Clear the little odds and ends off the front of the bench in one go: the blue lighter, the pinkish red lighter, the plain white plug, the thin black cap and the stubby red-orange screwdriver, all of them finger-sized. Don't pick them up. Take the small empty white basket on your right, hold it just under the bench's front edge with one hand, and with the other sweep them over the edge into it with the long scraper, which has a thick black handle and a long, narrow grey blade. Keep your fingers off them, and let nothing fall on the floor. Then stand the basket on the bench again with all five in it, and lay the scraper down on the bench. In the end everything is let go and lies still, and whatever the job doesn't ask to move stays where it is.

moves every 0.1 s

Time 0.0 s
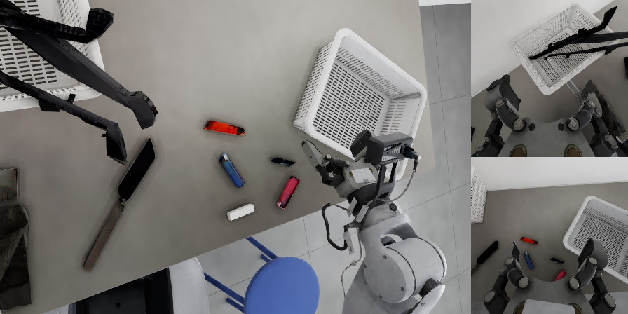C618 R616623256492557582599499510121e622620132 L441619260532558574591503458121e453607145

R505501500499501501460 L509503493499505501469
R510502500499502501460 L517505486498510503469
R518502500498503502460 L530510474496517505480e475484477
R522503499498503503476 L540513466494523507500e467477472
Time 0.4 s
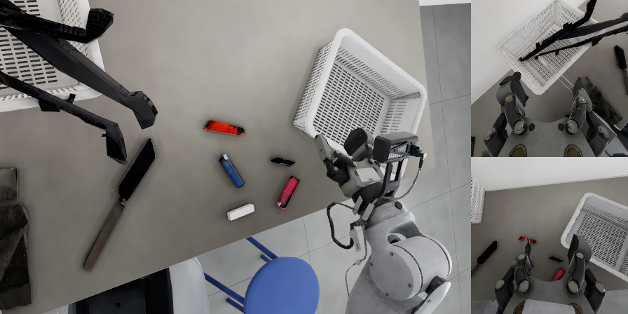C618 R620624255493559581600502508073e623620133 L450621253543562566582505442091e448604140

R530504499497505503488 L545518459492526509500
R535506498496506504500 L546517458493527509500
R538505499496506505500 L547517458493528508500e468468488
R540505499496506504500 L548517459493528508500e456451495
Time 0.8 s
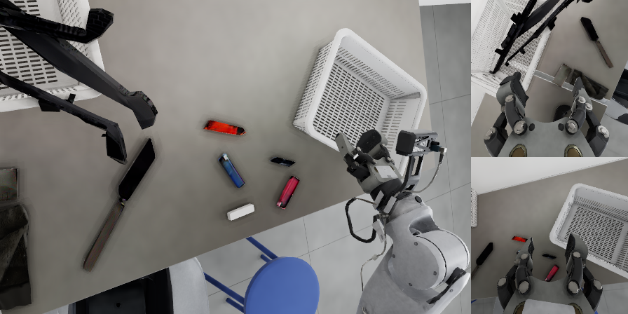C618 R633626255494563578600509500066e626620135 L470627237556572540553506415091e437592135

R541504499496507504500 L548520459494530509500
R541504499496507505500 L548521461495531510500
R541504499496507505500e522494508 L546521465496532510483
R541505499495506504500e525493507 L546518471498533508483e484456553
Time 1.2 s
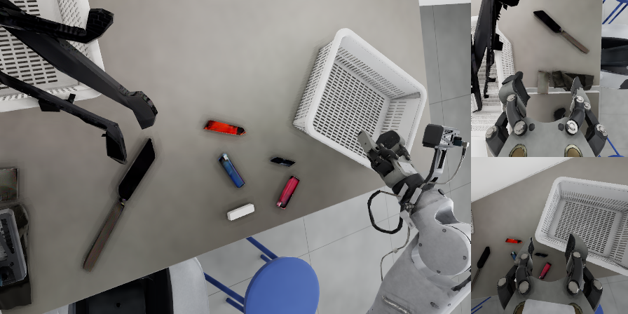C618 R649628255496567574598516490066e631618139 L491635223558581510511505401080e424573145

R541505498495506504500 L542517476499533508489e495461561
R541504499496507504500 L543517479500535508500e505465569
R540505499496507505500 L545518482502538508500e516466579
R540504499496506505500e527488505 L547521482503543510500e529460591
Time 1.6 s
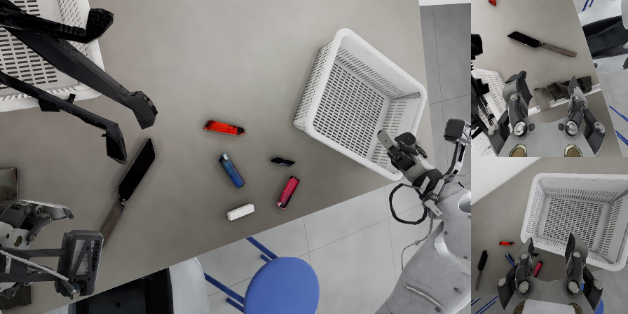C618 R664631254497572569596522481066e638616143 L506640217555583491477504403074e425564165

R540504499496506505500e531485503 L548524484504548511500e543459598
R543505497495507503500 L546526486506551512500e558458601
R542505498495507504500 L540527490507552513500e571459596
R540504499496506505500 L535526495508549513500e579466581
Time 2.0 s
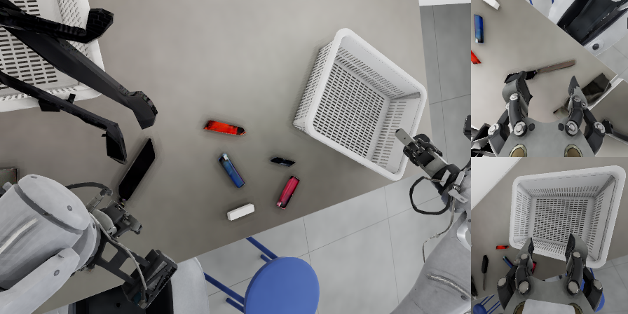C618 R678633254499576565592526472066e647611146 L524647211540587470433505426074e439557192

R540504499496506504500e526482506 L530520501507540509500e575481555
R539506498496506504500e527480503 L532517501504534505500
R541509497496504502500 L529517504503532504500
R539510498497504502500 L526517508503532503500
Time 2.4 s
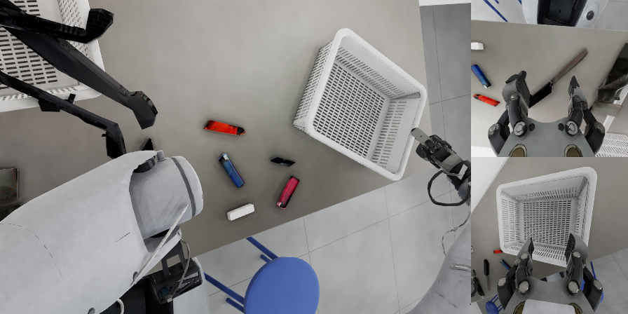C618 R695636254499580561588529463066e656604149 L538655212511592462403502477074e472552211

R537512498498503502500 L518518515503532503500e575487512
R535513499499502502500e517483508 L513517520502532503500e573491504
R533514499e516483507 L503517530503532503500
R532515497 L499518534502532502500
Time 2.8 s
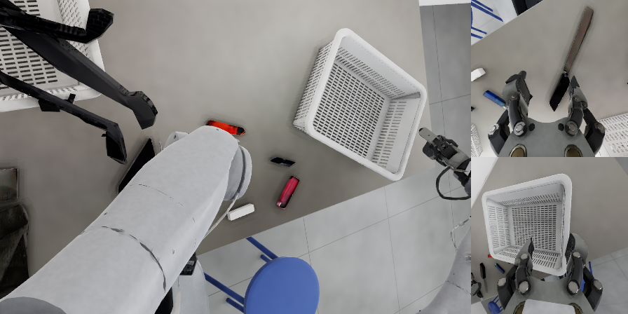C618 R707641254498580560587531461066e661599153 L543661219494592462402501519074e496550213

R525513498 L497517532501529502500
R519510499 L498516528500526502500
R513506499 L498512520500518501500
R509504499 L498508512501510501500
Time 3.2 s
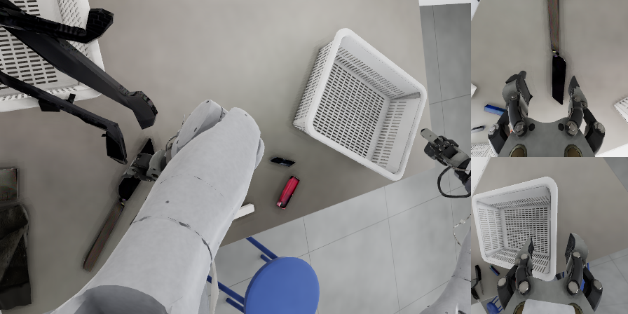C618 R715646253498580560587531461066e663595156 L542667230480592468416500554074e511558209

R505502500 L498504506500505501500
R502500500 L500502501
L499501500
hold
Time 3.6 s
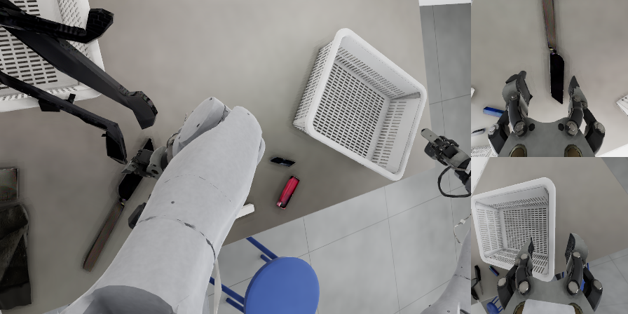C618 R716646253498580560587531461066e663594157 L542668231478592469418500558074e513561208

hold
R498510502 L498505500
R495521504 L497510500
R490529504500499501485 L497514499500499500489
R489530504500499501485 L497515500500499500489
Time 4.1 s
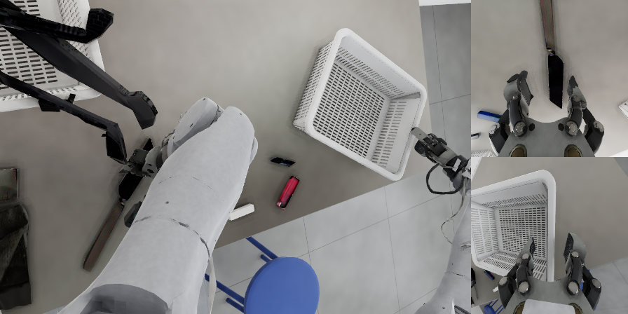C618 R715654254499580560587531461056e662595159 L541672232478592468418500557068e513564207

R491527503499500501490 L497512501500500500493
R491525503 L498509500
R492521504 L499505500
R492519503 L500502499
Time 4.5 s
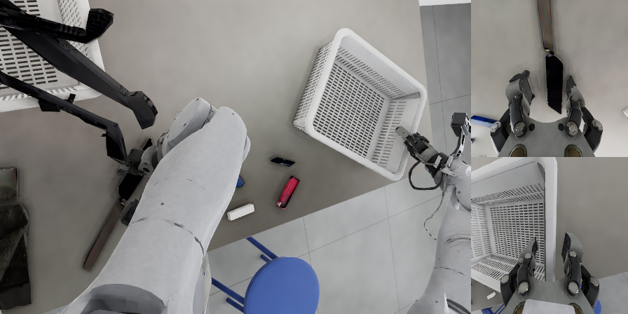C618 R712663256498580559587531461051e660596161 L540675232478592468418500557064e514567206

R495510502500500500460 L500501500500500500460
R497504501500500500460 L500500500500500500460
R499501500500500500463 L500500500500500500460
R499501500500500500482 L500500499500500500467
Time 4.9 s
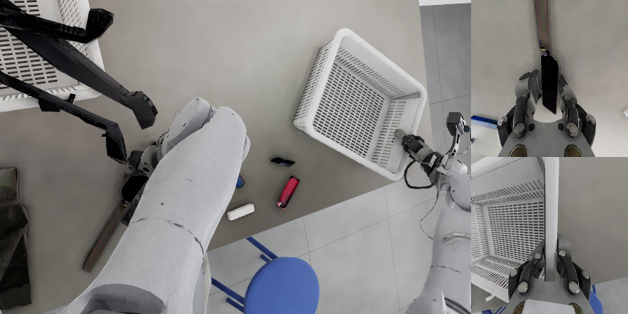C618 R711665256499580560587531461007e660597161 L540675232478592468418500557033e514567206

R499501500500500500494 L500500500500500500467
R499501500500500500494 L501500500500500500467
R499501500500500500494
R498492497 L505490496500496500490
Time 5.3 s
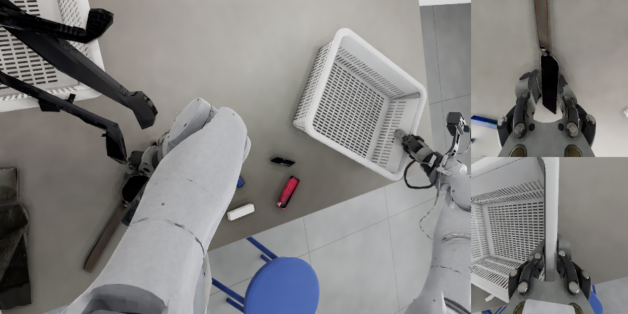C618 R711664256499581559587530461007e660597160 L540675231478592468417499556033e513566206

R496483494 L508480493500493500490
R495474490 L512478490500486499490
R494469487 L512483485501479499490e477484511
R490474479502499500494 L512489479500472499490e469490511
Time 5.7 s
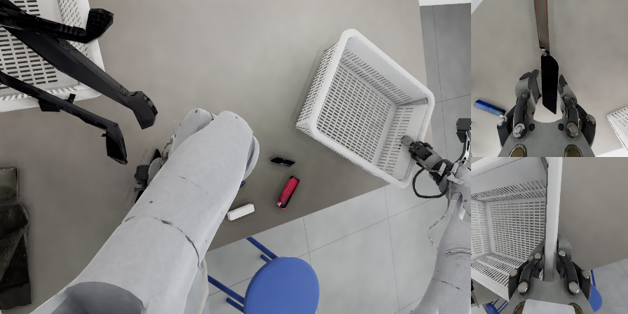C618 R708656251498581559587531461007e659601151 L544668226486592465406498533033e506560210

R485480472502498500494 L514491475499468498490
R482487468 L512492476499469499490
R481489470500498500494 L512492477499472499490
R486492478 L510495482499481498490
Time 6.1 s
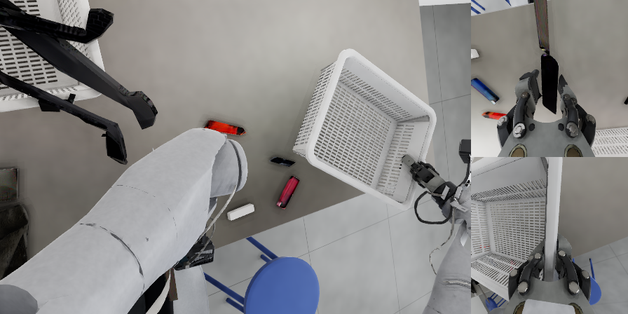C618 R701651240496581559587531463007e657604138 L548666218501593463400498494033e493559212

R492494486 L507496486499488498490
R496495494 L504498493499494499490e496495501
R499496500 L502499497e504493501
R500497502 L498499503
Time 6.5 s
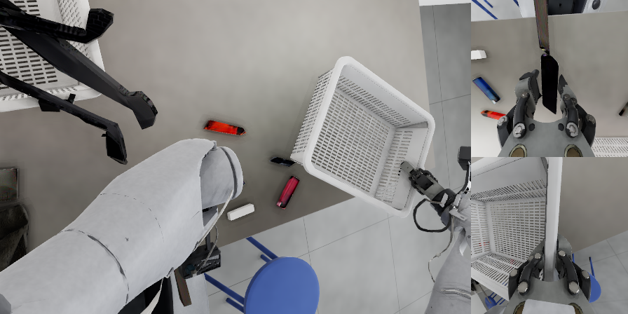C618 R699650236496581559588531463007e656605134 L550665214506592461401500484033e490559212

R500497502 L499499503
R500497502
R500496502
R501497502
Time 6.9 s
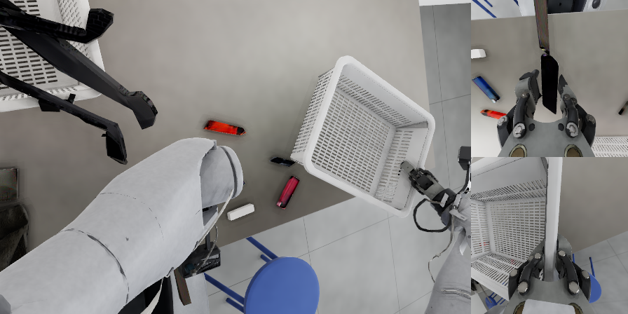C618 R699650236496581559588531463007e656605134 L550665214506592462401500483033e489559212

R501498501
hold
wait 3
R502501488500496500494 L502500500500493500490
R504503477500491500494 L503500501500486500490
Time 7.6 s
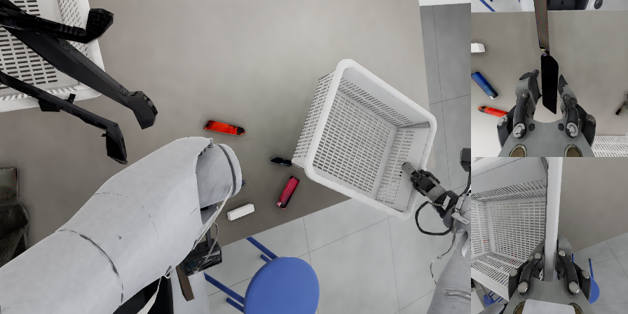C618 R699649234493579560589532468007e657604132 L550665216508593463403499476033e487559212

R508508457499486500494 L505500498499477500490
R510510444499482500494 L507500498499470499490e472512495
R513513435498481500494e515476467 L508500497499468499490e472509494
R514513433498480500494e519470469 L506500499499468500490
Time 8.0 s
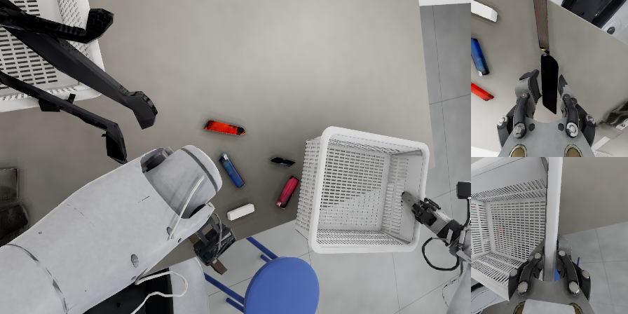C618 R702652213476578557594533496007e661598122 L553665217523593471422500437033e477564210

R508513431497481499494 L506500499499467499490
R501512432497482500494 L506500500499467499490
R484512441498486500494e503472462 L506500501499468500490e483505494
R472511448498490500494e512440450 L507499504499468500490e486508493
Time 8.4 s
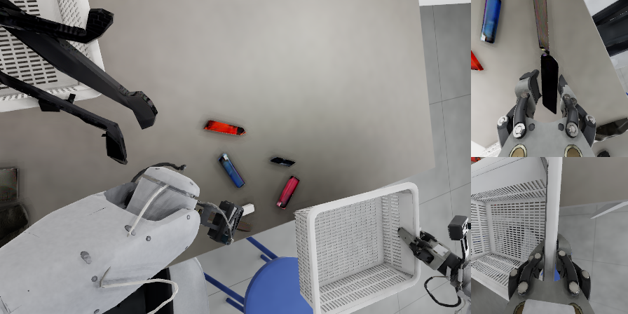C618 R701654192464577553593532517007e664588109 L556665220535593486462501407033e468567207

R453511453496492500494 L506499507499468499490
R440515452493494500494e476480451 L507500509498468499490
R436510463498499501494e464492453 L508501512498468500490
R438506470 L509500516499468499490
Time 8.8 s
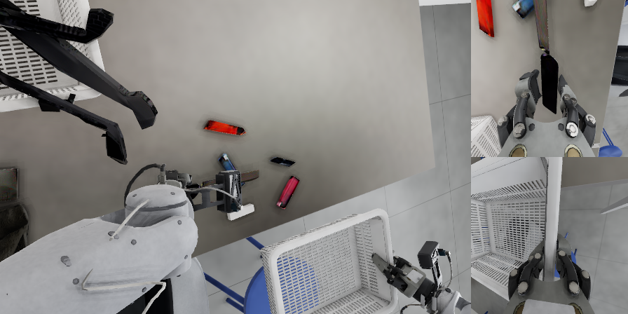C618 R682657178462580547593531521007e658578092 L557665226538593502505500400033e465571205

R444514474 L510501518499468499490e503522491
R450520479 L510501520499468499490e507524491
R461533486e477509490 L509503522499468499490
R469542492e487512500 L506504525499468499490
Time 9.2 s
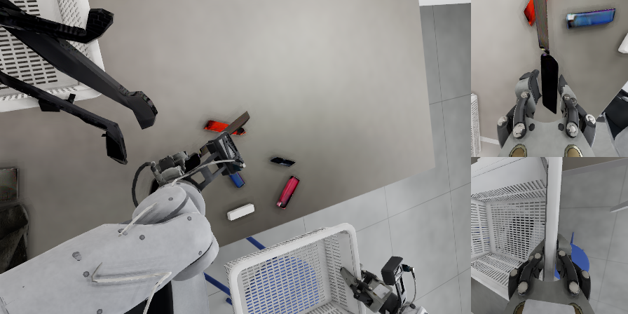C618 R662668170463580548593531522007e645582083 L560666238532592523557501418033e469579202

R477549492 L504506524498473499490
R480551494 L502507523498477499490
R482550497e499520513 L501512514499486500490
R482549498e505515515 L502517505500494499490
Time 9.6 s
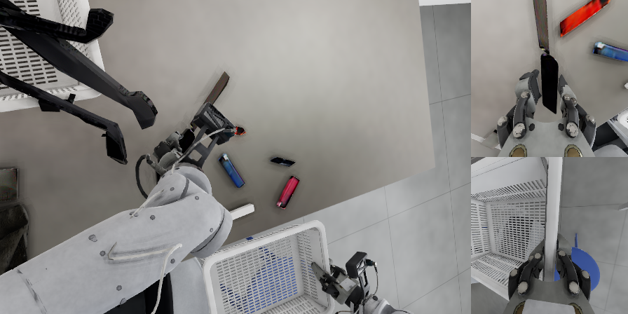C618 R655687168463579548593531521007e642590087 L560670247525592530577500436033e474584200

R485539498 L501519499e507514492
R488529502 L500519498
R491515516e512506513 L502511497
R491507523e517502514 L502503498
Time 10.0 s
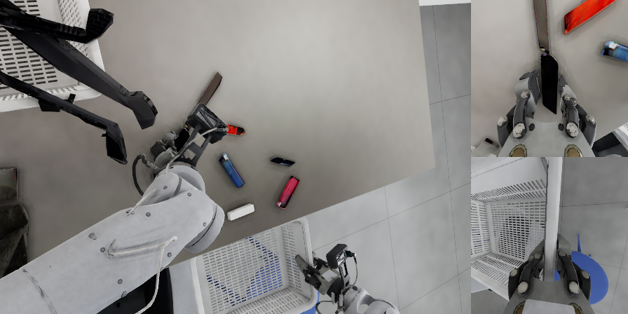C618 R652697172463579548593532520007e644594092 L560675247525592530578500437033e476587199

R492501524 L502501498
R493501521 L502501498
R495500512 L501501498
R496500504e505499503 L501501498
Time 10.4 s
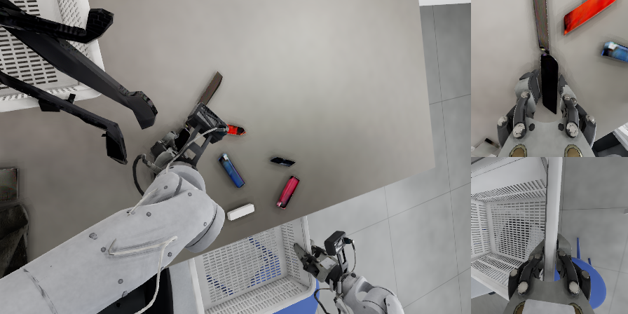C618 R650697179462579548593532521007e647595096 L560675247525592530578500437033e476587199

R497501498e505497501 L501501498
R497501497 L501501498
R497501497 L500501498
R497501498
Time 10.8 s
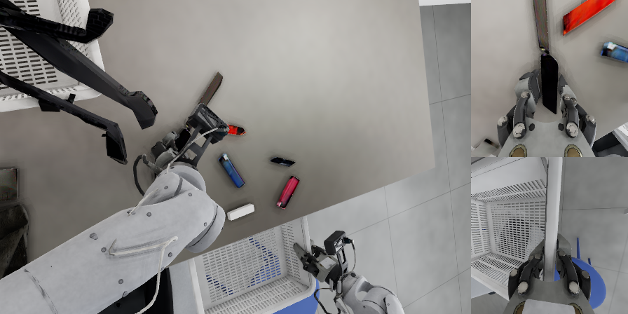C618 R650697179462579548592532521007e648595096 L560675247525592530578499437033e476587198

R498501498
R499501498
hold
hold
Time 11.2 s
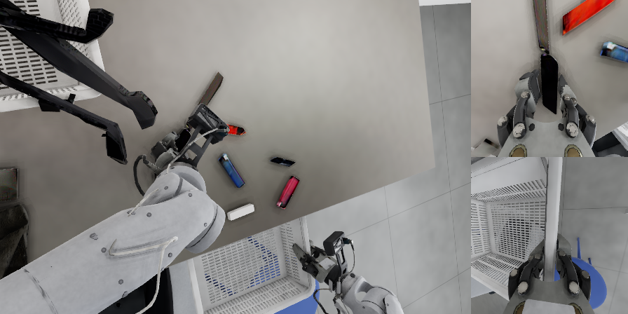C618 R650697179462579547592532521007e648595096 L560675247525592530578499437033e476587198

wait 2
L499500493499504501490
L499499486499508501490
L498499486500512501490
L497499489501515500490
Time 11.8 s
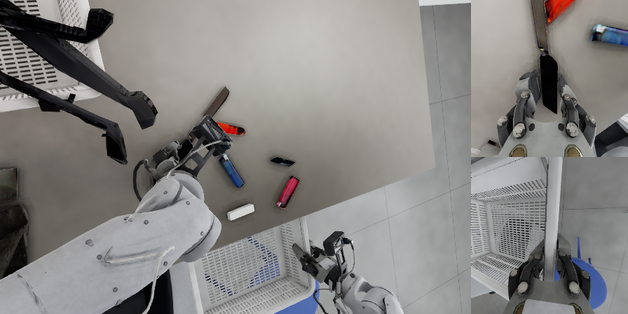C618 R650697179462579547592532521007e648595096 L561675241529592525568499427033e474586199

L496499491501516500490
L496499492501516501490
L498499490501516501490
L499499488501516500490
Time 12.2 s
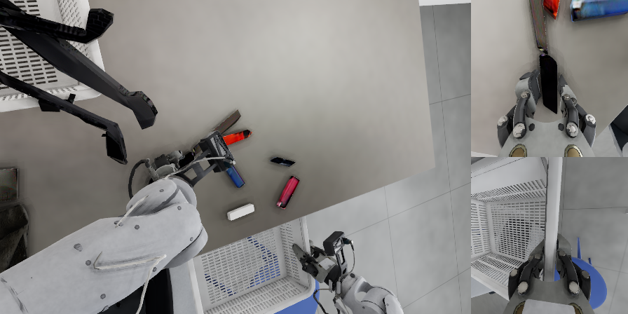C618 R650697179462579547592532521007e648595096 L560675236534592518548499412033e471584199

L501499481500516500490
L503499476500516501490
L506499471501514501490e497504496
L508499468501511500490e497507494
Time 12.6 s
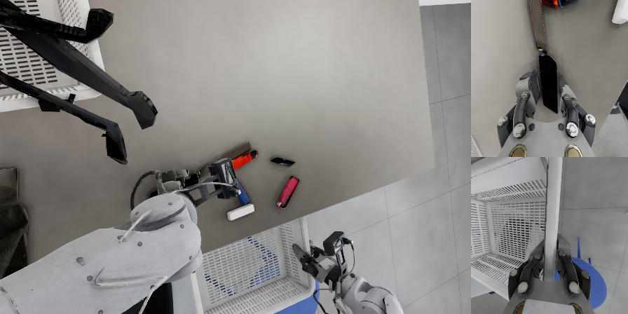C618 R650697179462579547592532521007e648595096 L562675225537592511529500404032e469583199

L511499464500508499490
L510499464500507500490
L510499467500505500490
L510499468500504500490
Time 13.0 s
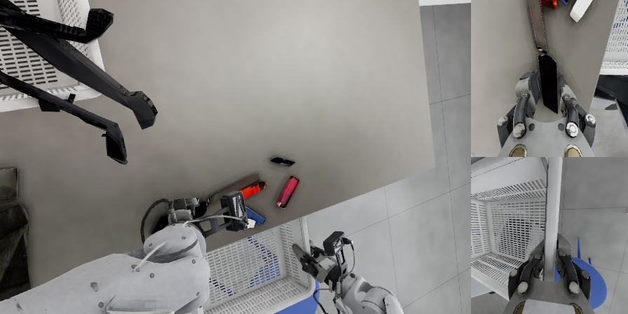C618 R650697179462579547592532521007e648595096 L566675211538592508521500402032e469586198

L509499470500503500490
L509499471
L509499471500502500490e503512492
L509499470e504513491
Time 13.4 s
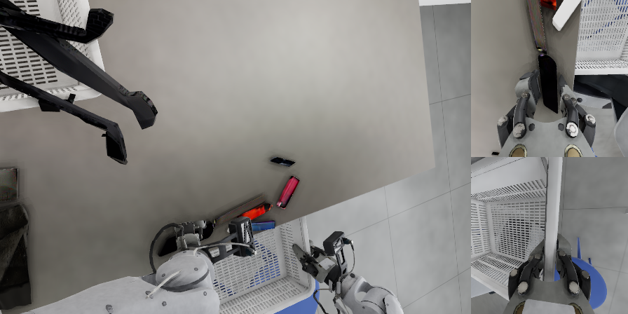C618 R650697179462579547592532521007e648595096 L569675201537592507518500402032e471589196

L509499470
L509499471500502499490
L508499475
L506499480
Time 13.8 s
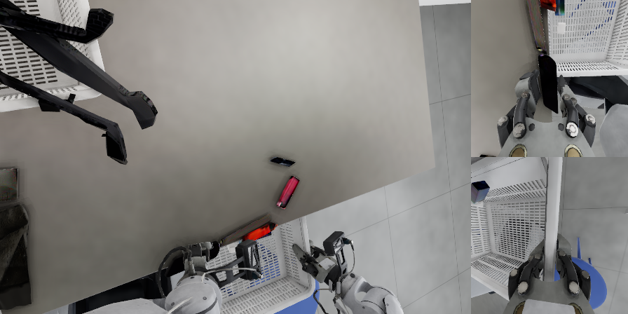C618 R650697179462579547592532521007e648595096 L573675189538592506516499401032e473592194

L504499490
L502499497
hold
hold
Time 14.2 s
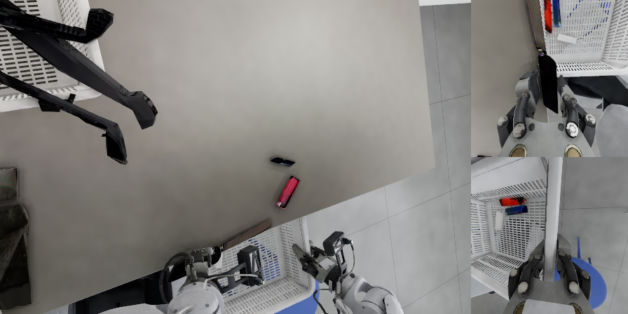C618 R650697178462579547592532521007e648595096 L574675186538592505516499401032e474593193

hold
hold
hold
hold
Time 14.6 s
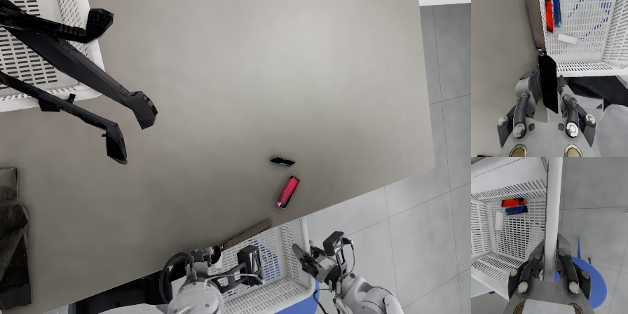C618 R650697179462579547592532521007e648595096 L574675186538592506516499401032e474593193

R504500502 L503490508
R509500502 L506481515
R515500503 L513478528
R519499505e516495510 L516481536
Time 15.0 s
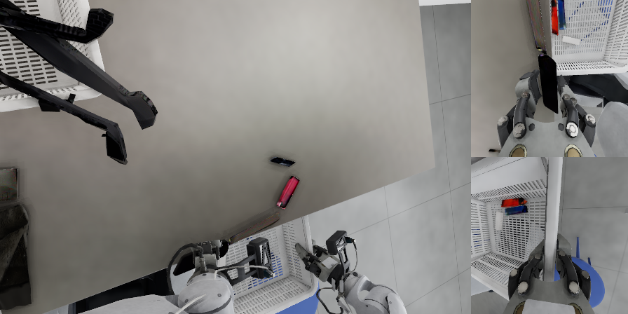C618 R653697179461579547592533521007e650594098 L576669193538592505515499401032e476590196

R521499506e519494512 L519489549
R520500503 L521495557501500500490
R519501502 L522498561
R520500504 L523498561501500500490e529498503
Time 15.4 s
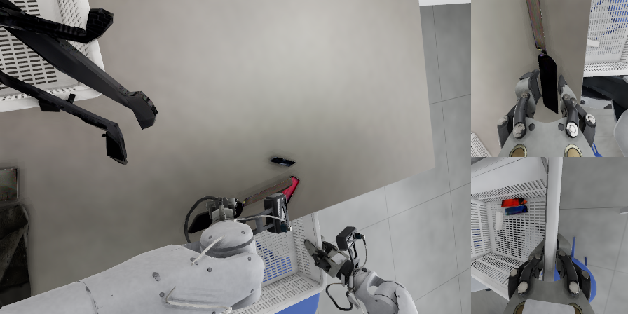C618 R661697180461579547592532521007e655593102 L584667215538592505513500401032e485586200

R520500505e516495514 L523498558e532499501
R520500505e517493515 L522499555
R520500503 L516503543
R519500503 L511505533500499499490
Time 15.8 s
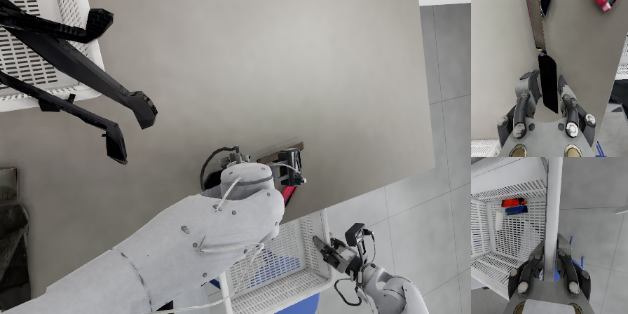C618 R667697182461579547592532521007e660591106 L591667233538592505513500401032e497585201

R518500505 L507511519
R517500505e513495514 L505513514
R512500503e513492512 L503515509
R509500501 L502516506
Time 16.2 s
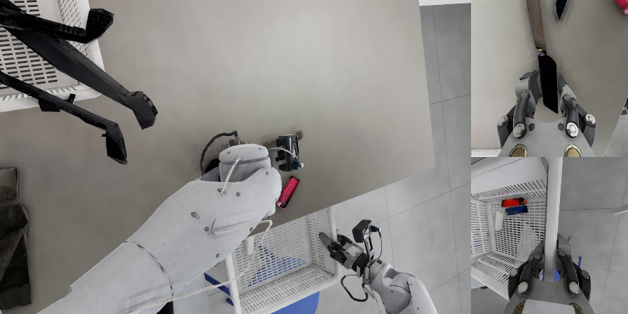C618 R673697183461579547592532521007e664590111 L593673240539592505513500401032e504585200

R505501500 L501510503
R502500501 L500504500
hold
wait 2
L502501487
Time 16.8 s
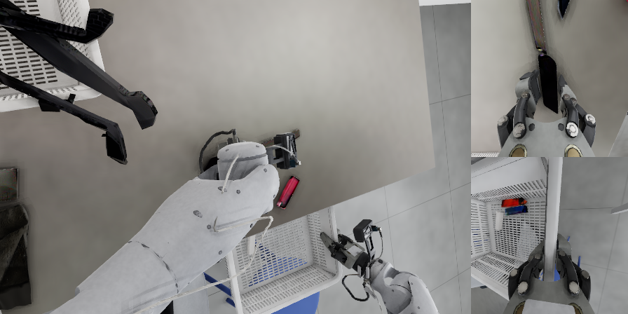C618 R674697183462579547592532521007e664590111 L594675240538592505514500401032e506586199

L505501474
L507501464
L507501463
L507501464
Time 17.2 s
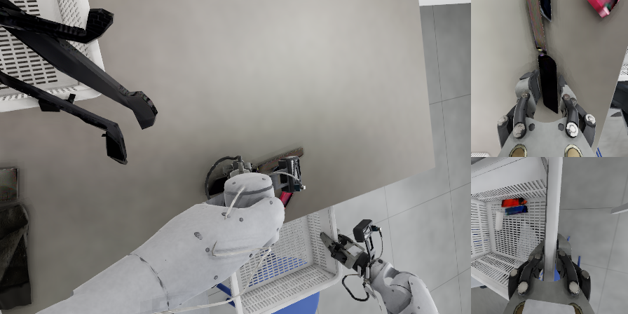C618 R674697183462579547592532521007e664590111 L597675227539592506514500401032e502589198

L506500466
L506500468499502500490
L506501469
L506501470e499512490
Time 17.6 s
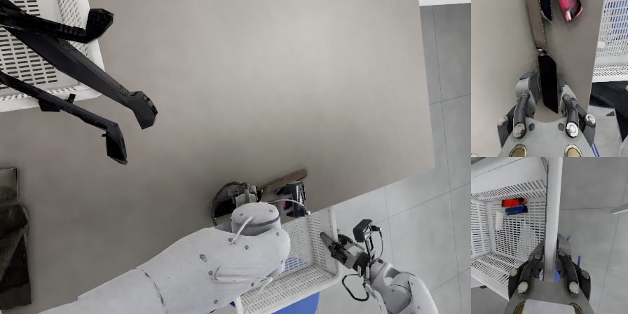C618 R674697183462579547592532521007e664590111 L599675215538592505513500401032e501591196

L506500469e499513489
L507500469499501500490
L507500470
L507500469
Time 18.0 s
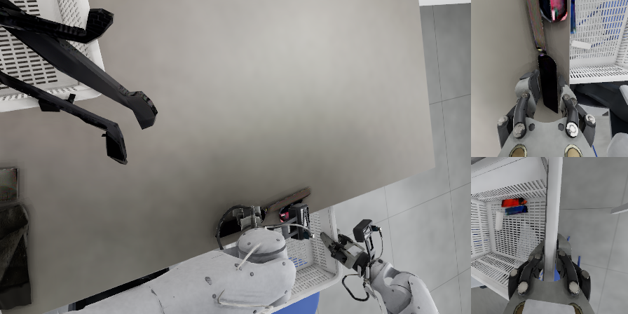C618 R674697183462579547592532521007e664590111 L602675203538592504512500401032e502595192

L507500468500502500490
L506500473
L505500477
L503500487
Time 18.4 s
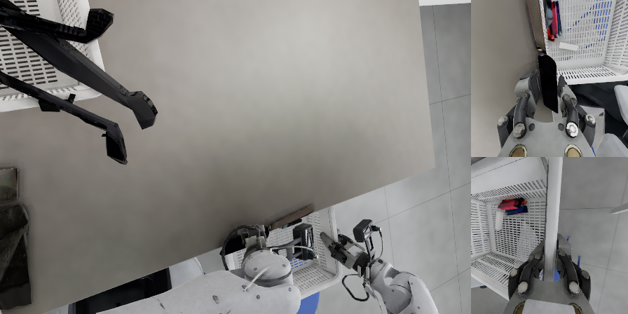C618 R674697183462579547592532521007e664590111 L604675193538592504511500401032e503597190

L501500494e499504495
Le498504497
hold
hold
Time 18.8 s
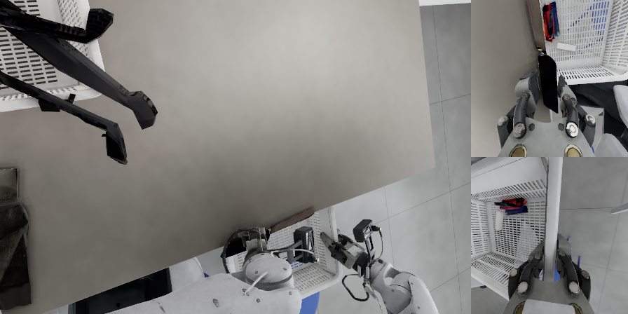C618 R674697183462579547592532521007e664590111 L605675192538592504510500401032e503598189

hold
R502500488 L494489503
R504500476 L489478505
R506499469 L480479510500498499490
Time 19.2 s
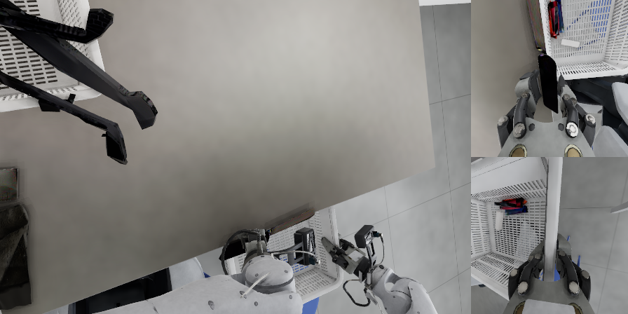C618 R675697178461579548592532522007e665587109 L601670193538592504510499401032e498597191

R505497470e509481493 L472485511500497499490
R504484481e515471493 L456494513500495500490
R502473489498498500494 L446497514500493500490
R502456496 L439500516500492500490e441501491
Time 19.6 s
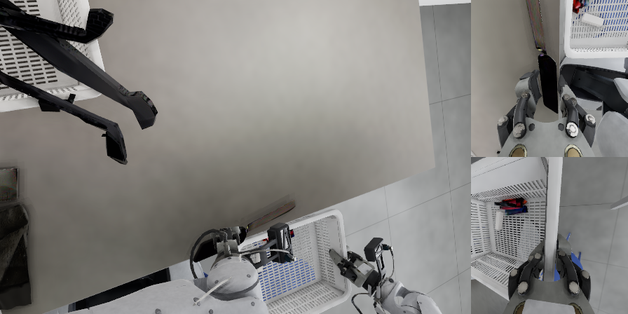C618 R677688173462579548592533520007e668577105 L582667198538592507518499402032e480596192

R502444498 L439500516500492500490e440499485
R501439497 L437501514500492500490
R501439496 L438501514500492500490
R501451504 L442501513500492500490
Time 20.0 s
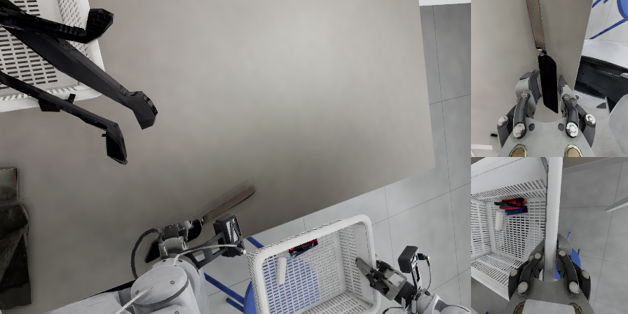C618 R678665174461579547592533521007e670560099 L557668204537592511529500404032e458593185

R500463512e490494485 L447501512500493500490
R498479529e496511497 L464507508500496500490e472494482
R497487545 L478513505500497500490e486501485
R495493560 L491517501
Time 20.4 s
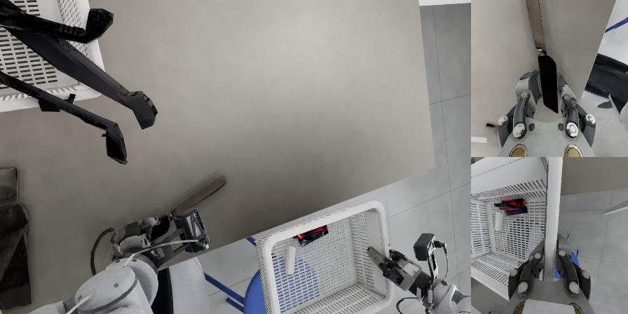C618 R678657183462580547593532520007e670560098 L545670206537592513534500406032e447590179

R492498564e521513539 L496518501
R492500566e521511547 L500511500
R493499568 L500505499
R494499568
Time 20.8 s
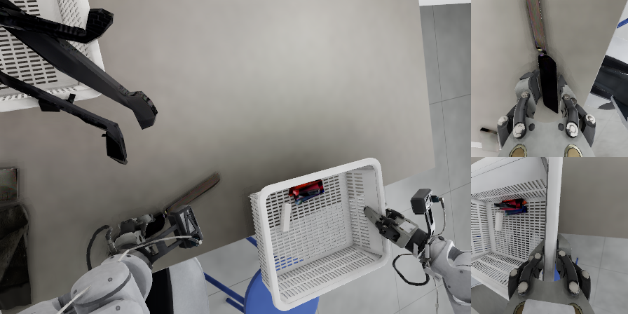C618 R674657212461579548592534520007e678562121 L543675207536592513535500406032e448591178

R495500566
R495500565499498498494
R496501564498497497494
R495506553497496497494e483480586
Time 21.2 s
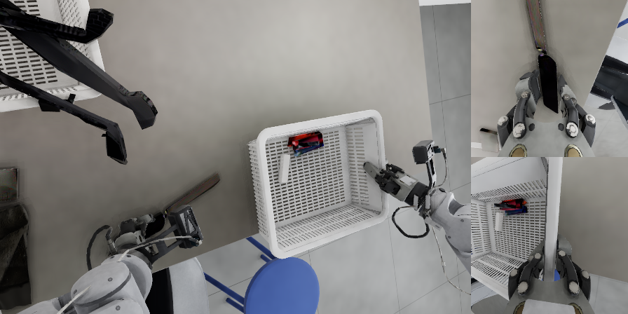C618 R672656239461578549592534519007e680550155 L544675207536592513535500406032e448591178

R493509544498496497494e480497565
R496514528498497498494
R497516517
R499519506
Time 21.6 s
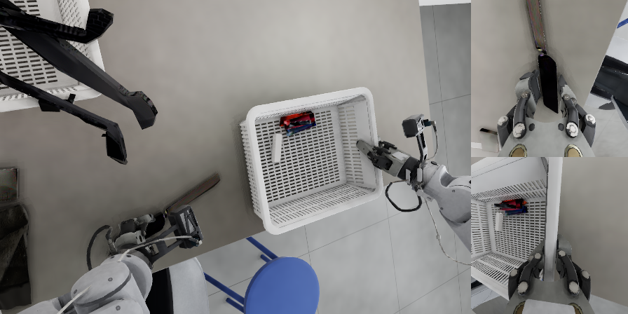C618 R670661250461579547592533521007e674551172 L544675207536592513535500406032e448591178

R498518502
R499511501
R499504501e496500506
hold
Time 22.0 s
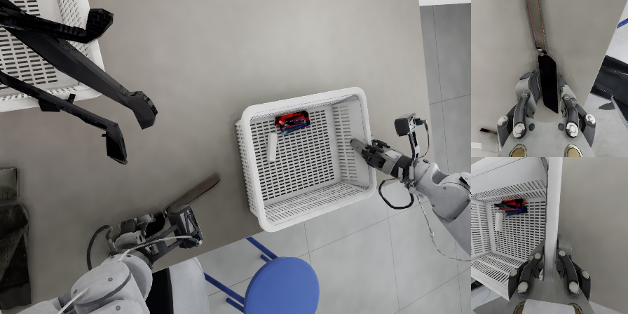C618 R670664250461579547592533521007e672554175 L544675207536592513535500406032e448591178

hold
hold
hold
R501501499500500499540 L500500499500500500523
R501501499500500499540 L500500499500500500523
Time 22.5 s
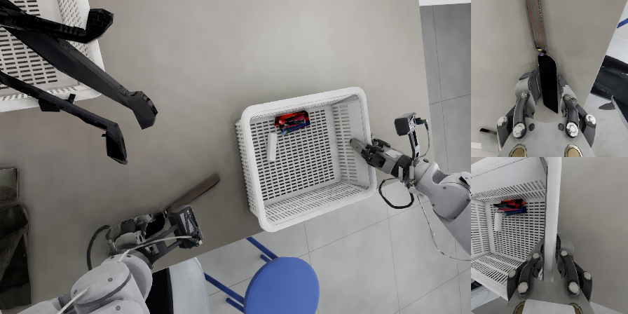C618 R670664251461579547592532522025e672554176 L544675206536592513535500406042e448591178

R499500499500500500540 L500500500500500500520
R500501498499500500520 L500499501500500500505
R500501499500500500507
hold
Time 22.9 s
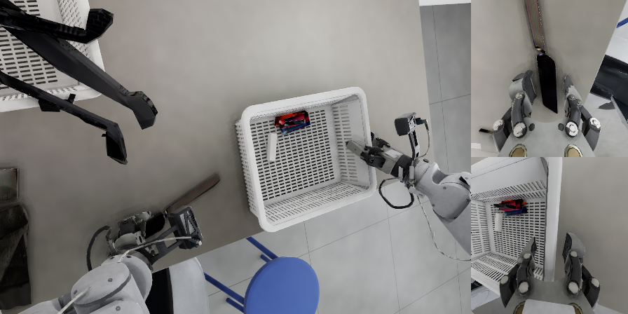C618 R670664251461579547592532522055e672553176 L544675206536592513535499406054e448591178

hold
hold
R504489499 L500487501
R507477500 L500475500
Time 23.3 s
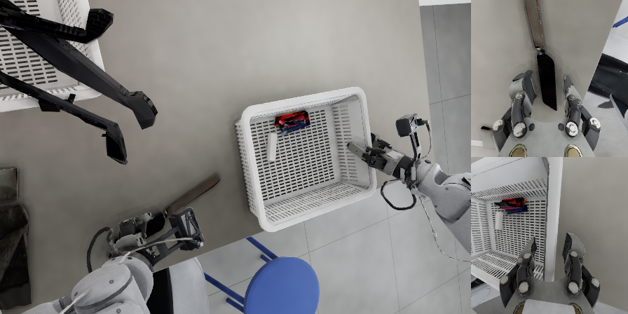C618 R671662250461580546592532522055e673552174 L544672206536592512535499406054e447590178

R513457502501501500525 L494461497501500499525
R516445501501501500525 L487453492500500500525
R516443495502501501516 L482453488500500500516
R513447487 L482456487e476482486
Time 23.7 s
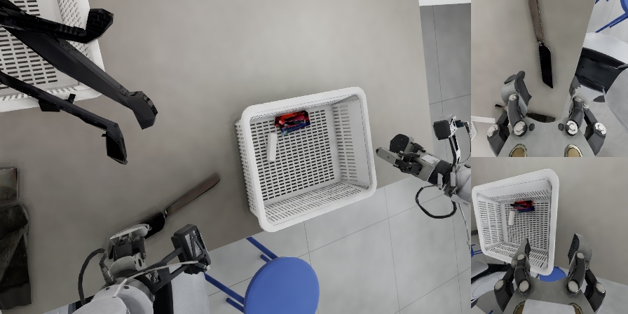C618 R677643246462581544592532521080e678543162 L538654202536592512535499406079e439583177

R509462487 L485470489e482488486
R505472494503501501500 L491481492
R502485498 L495492495
R500493503 L498498499
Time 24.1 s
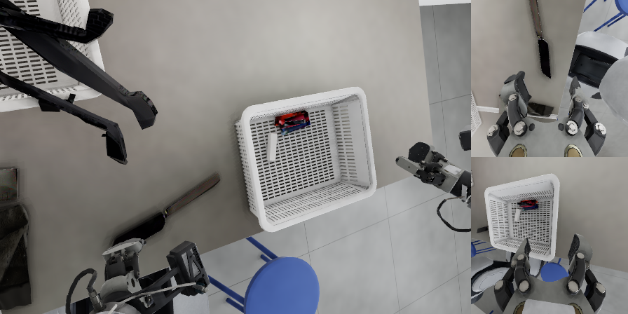C618 R679635243461580546592532521080e681543151 L535647199537592513534499406079e435580173

R499498502
hold
hold
hold
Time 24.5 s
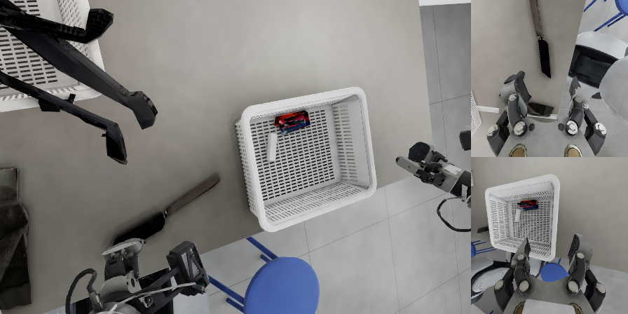C618 R679635243461580546592532521080e681543150 L535647199537592513534499406079e435580173

hold
hold
hold
hold
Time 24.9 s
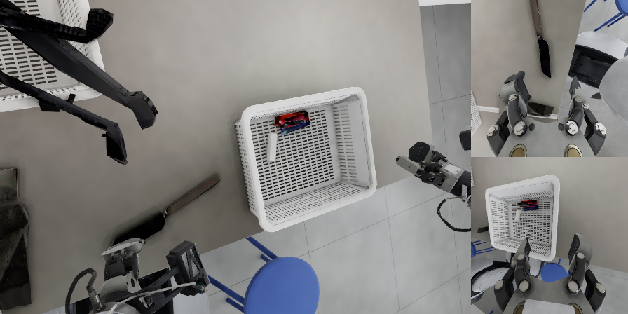C618 R679635243461580546592532521080e681543150 L535647199536592513535499406079e435580173

hold
hold
hold
hold
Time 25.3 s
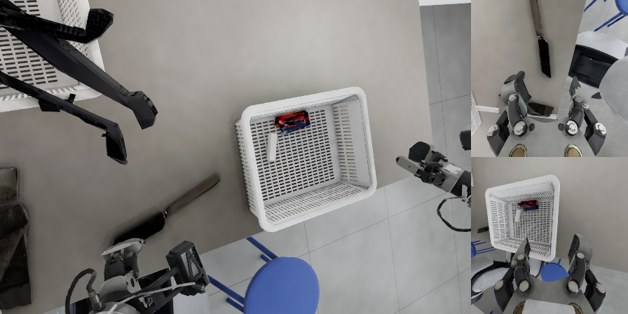C618 R679635244461580546592532521080e681543150 L535647199536592513535499406079e435580173

done
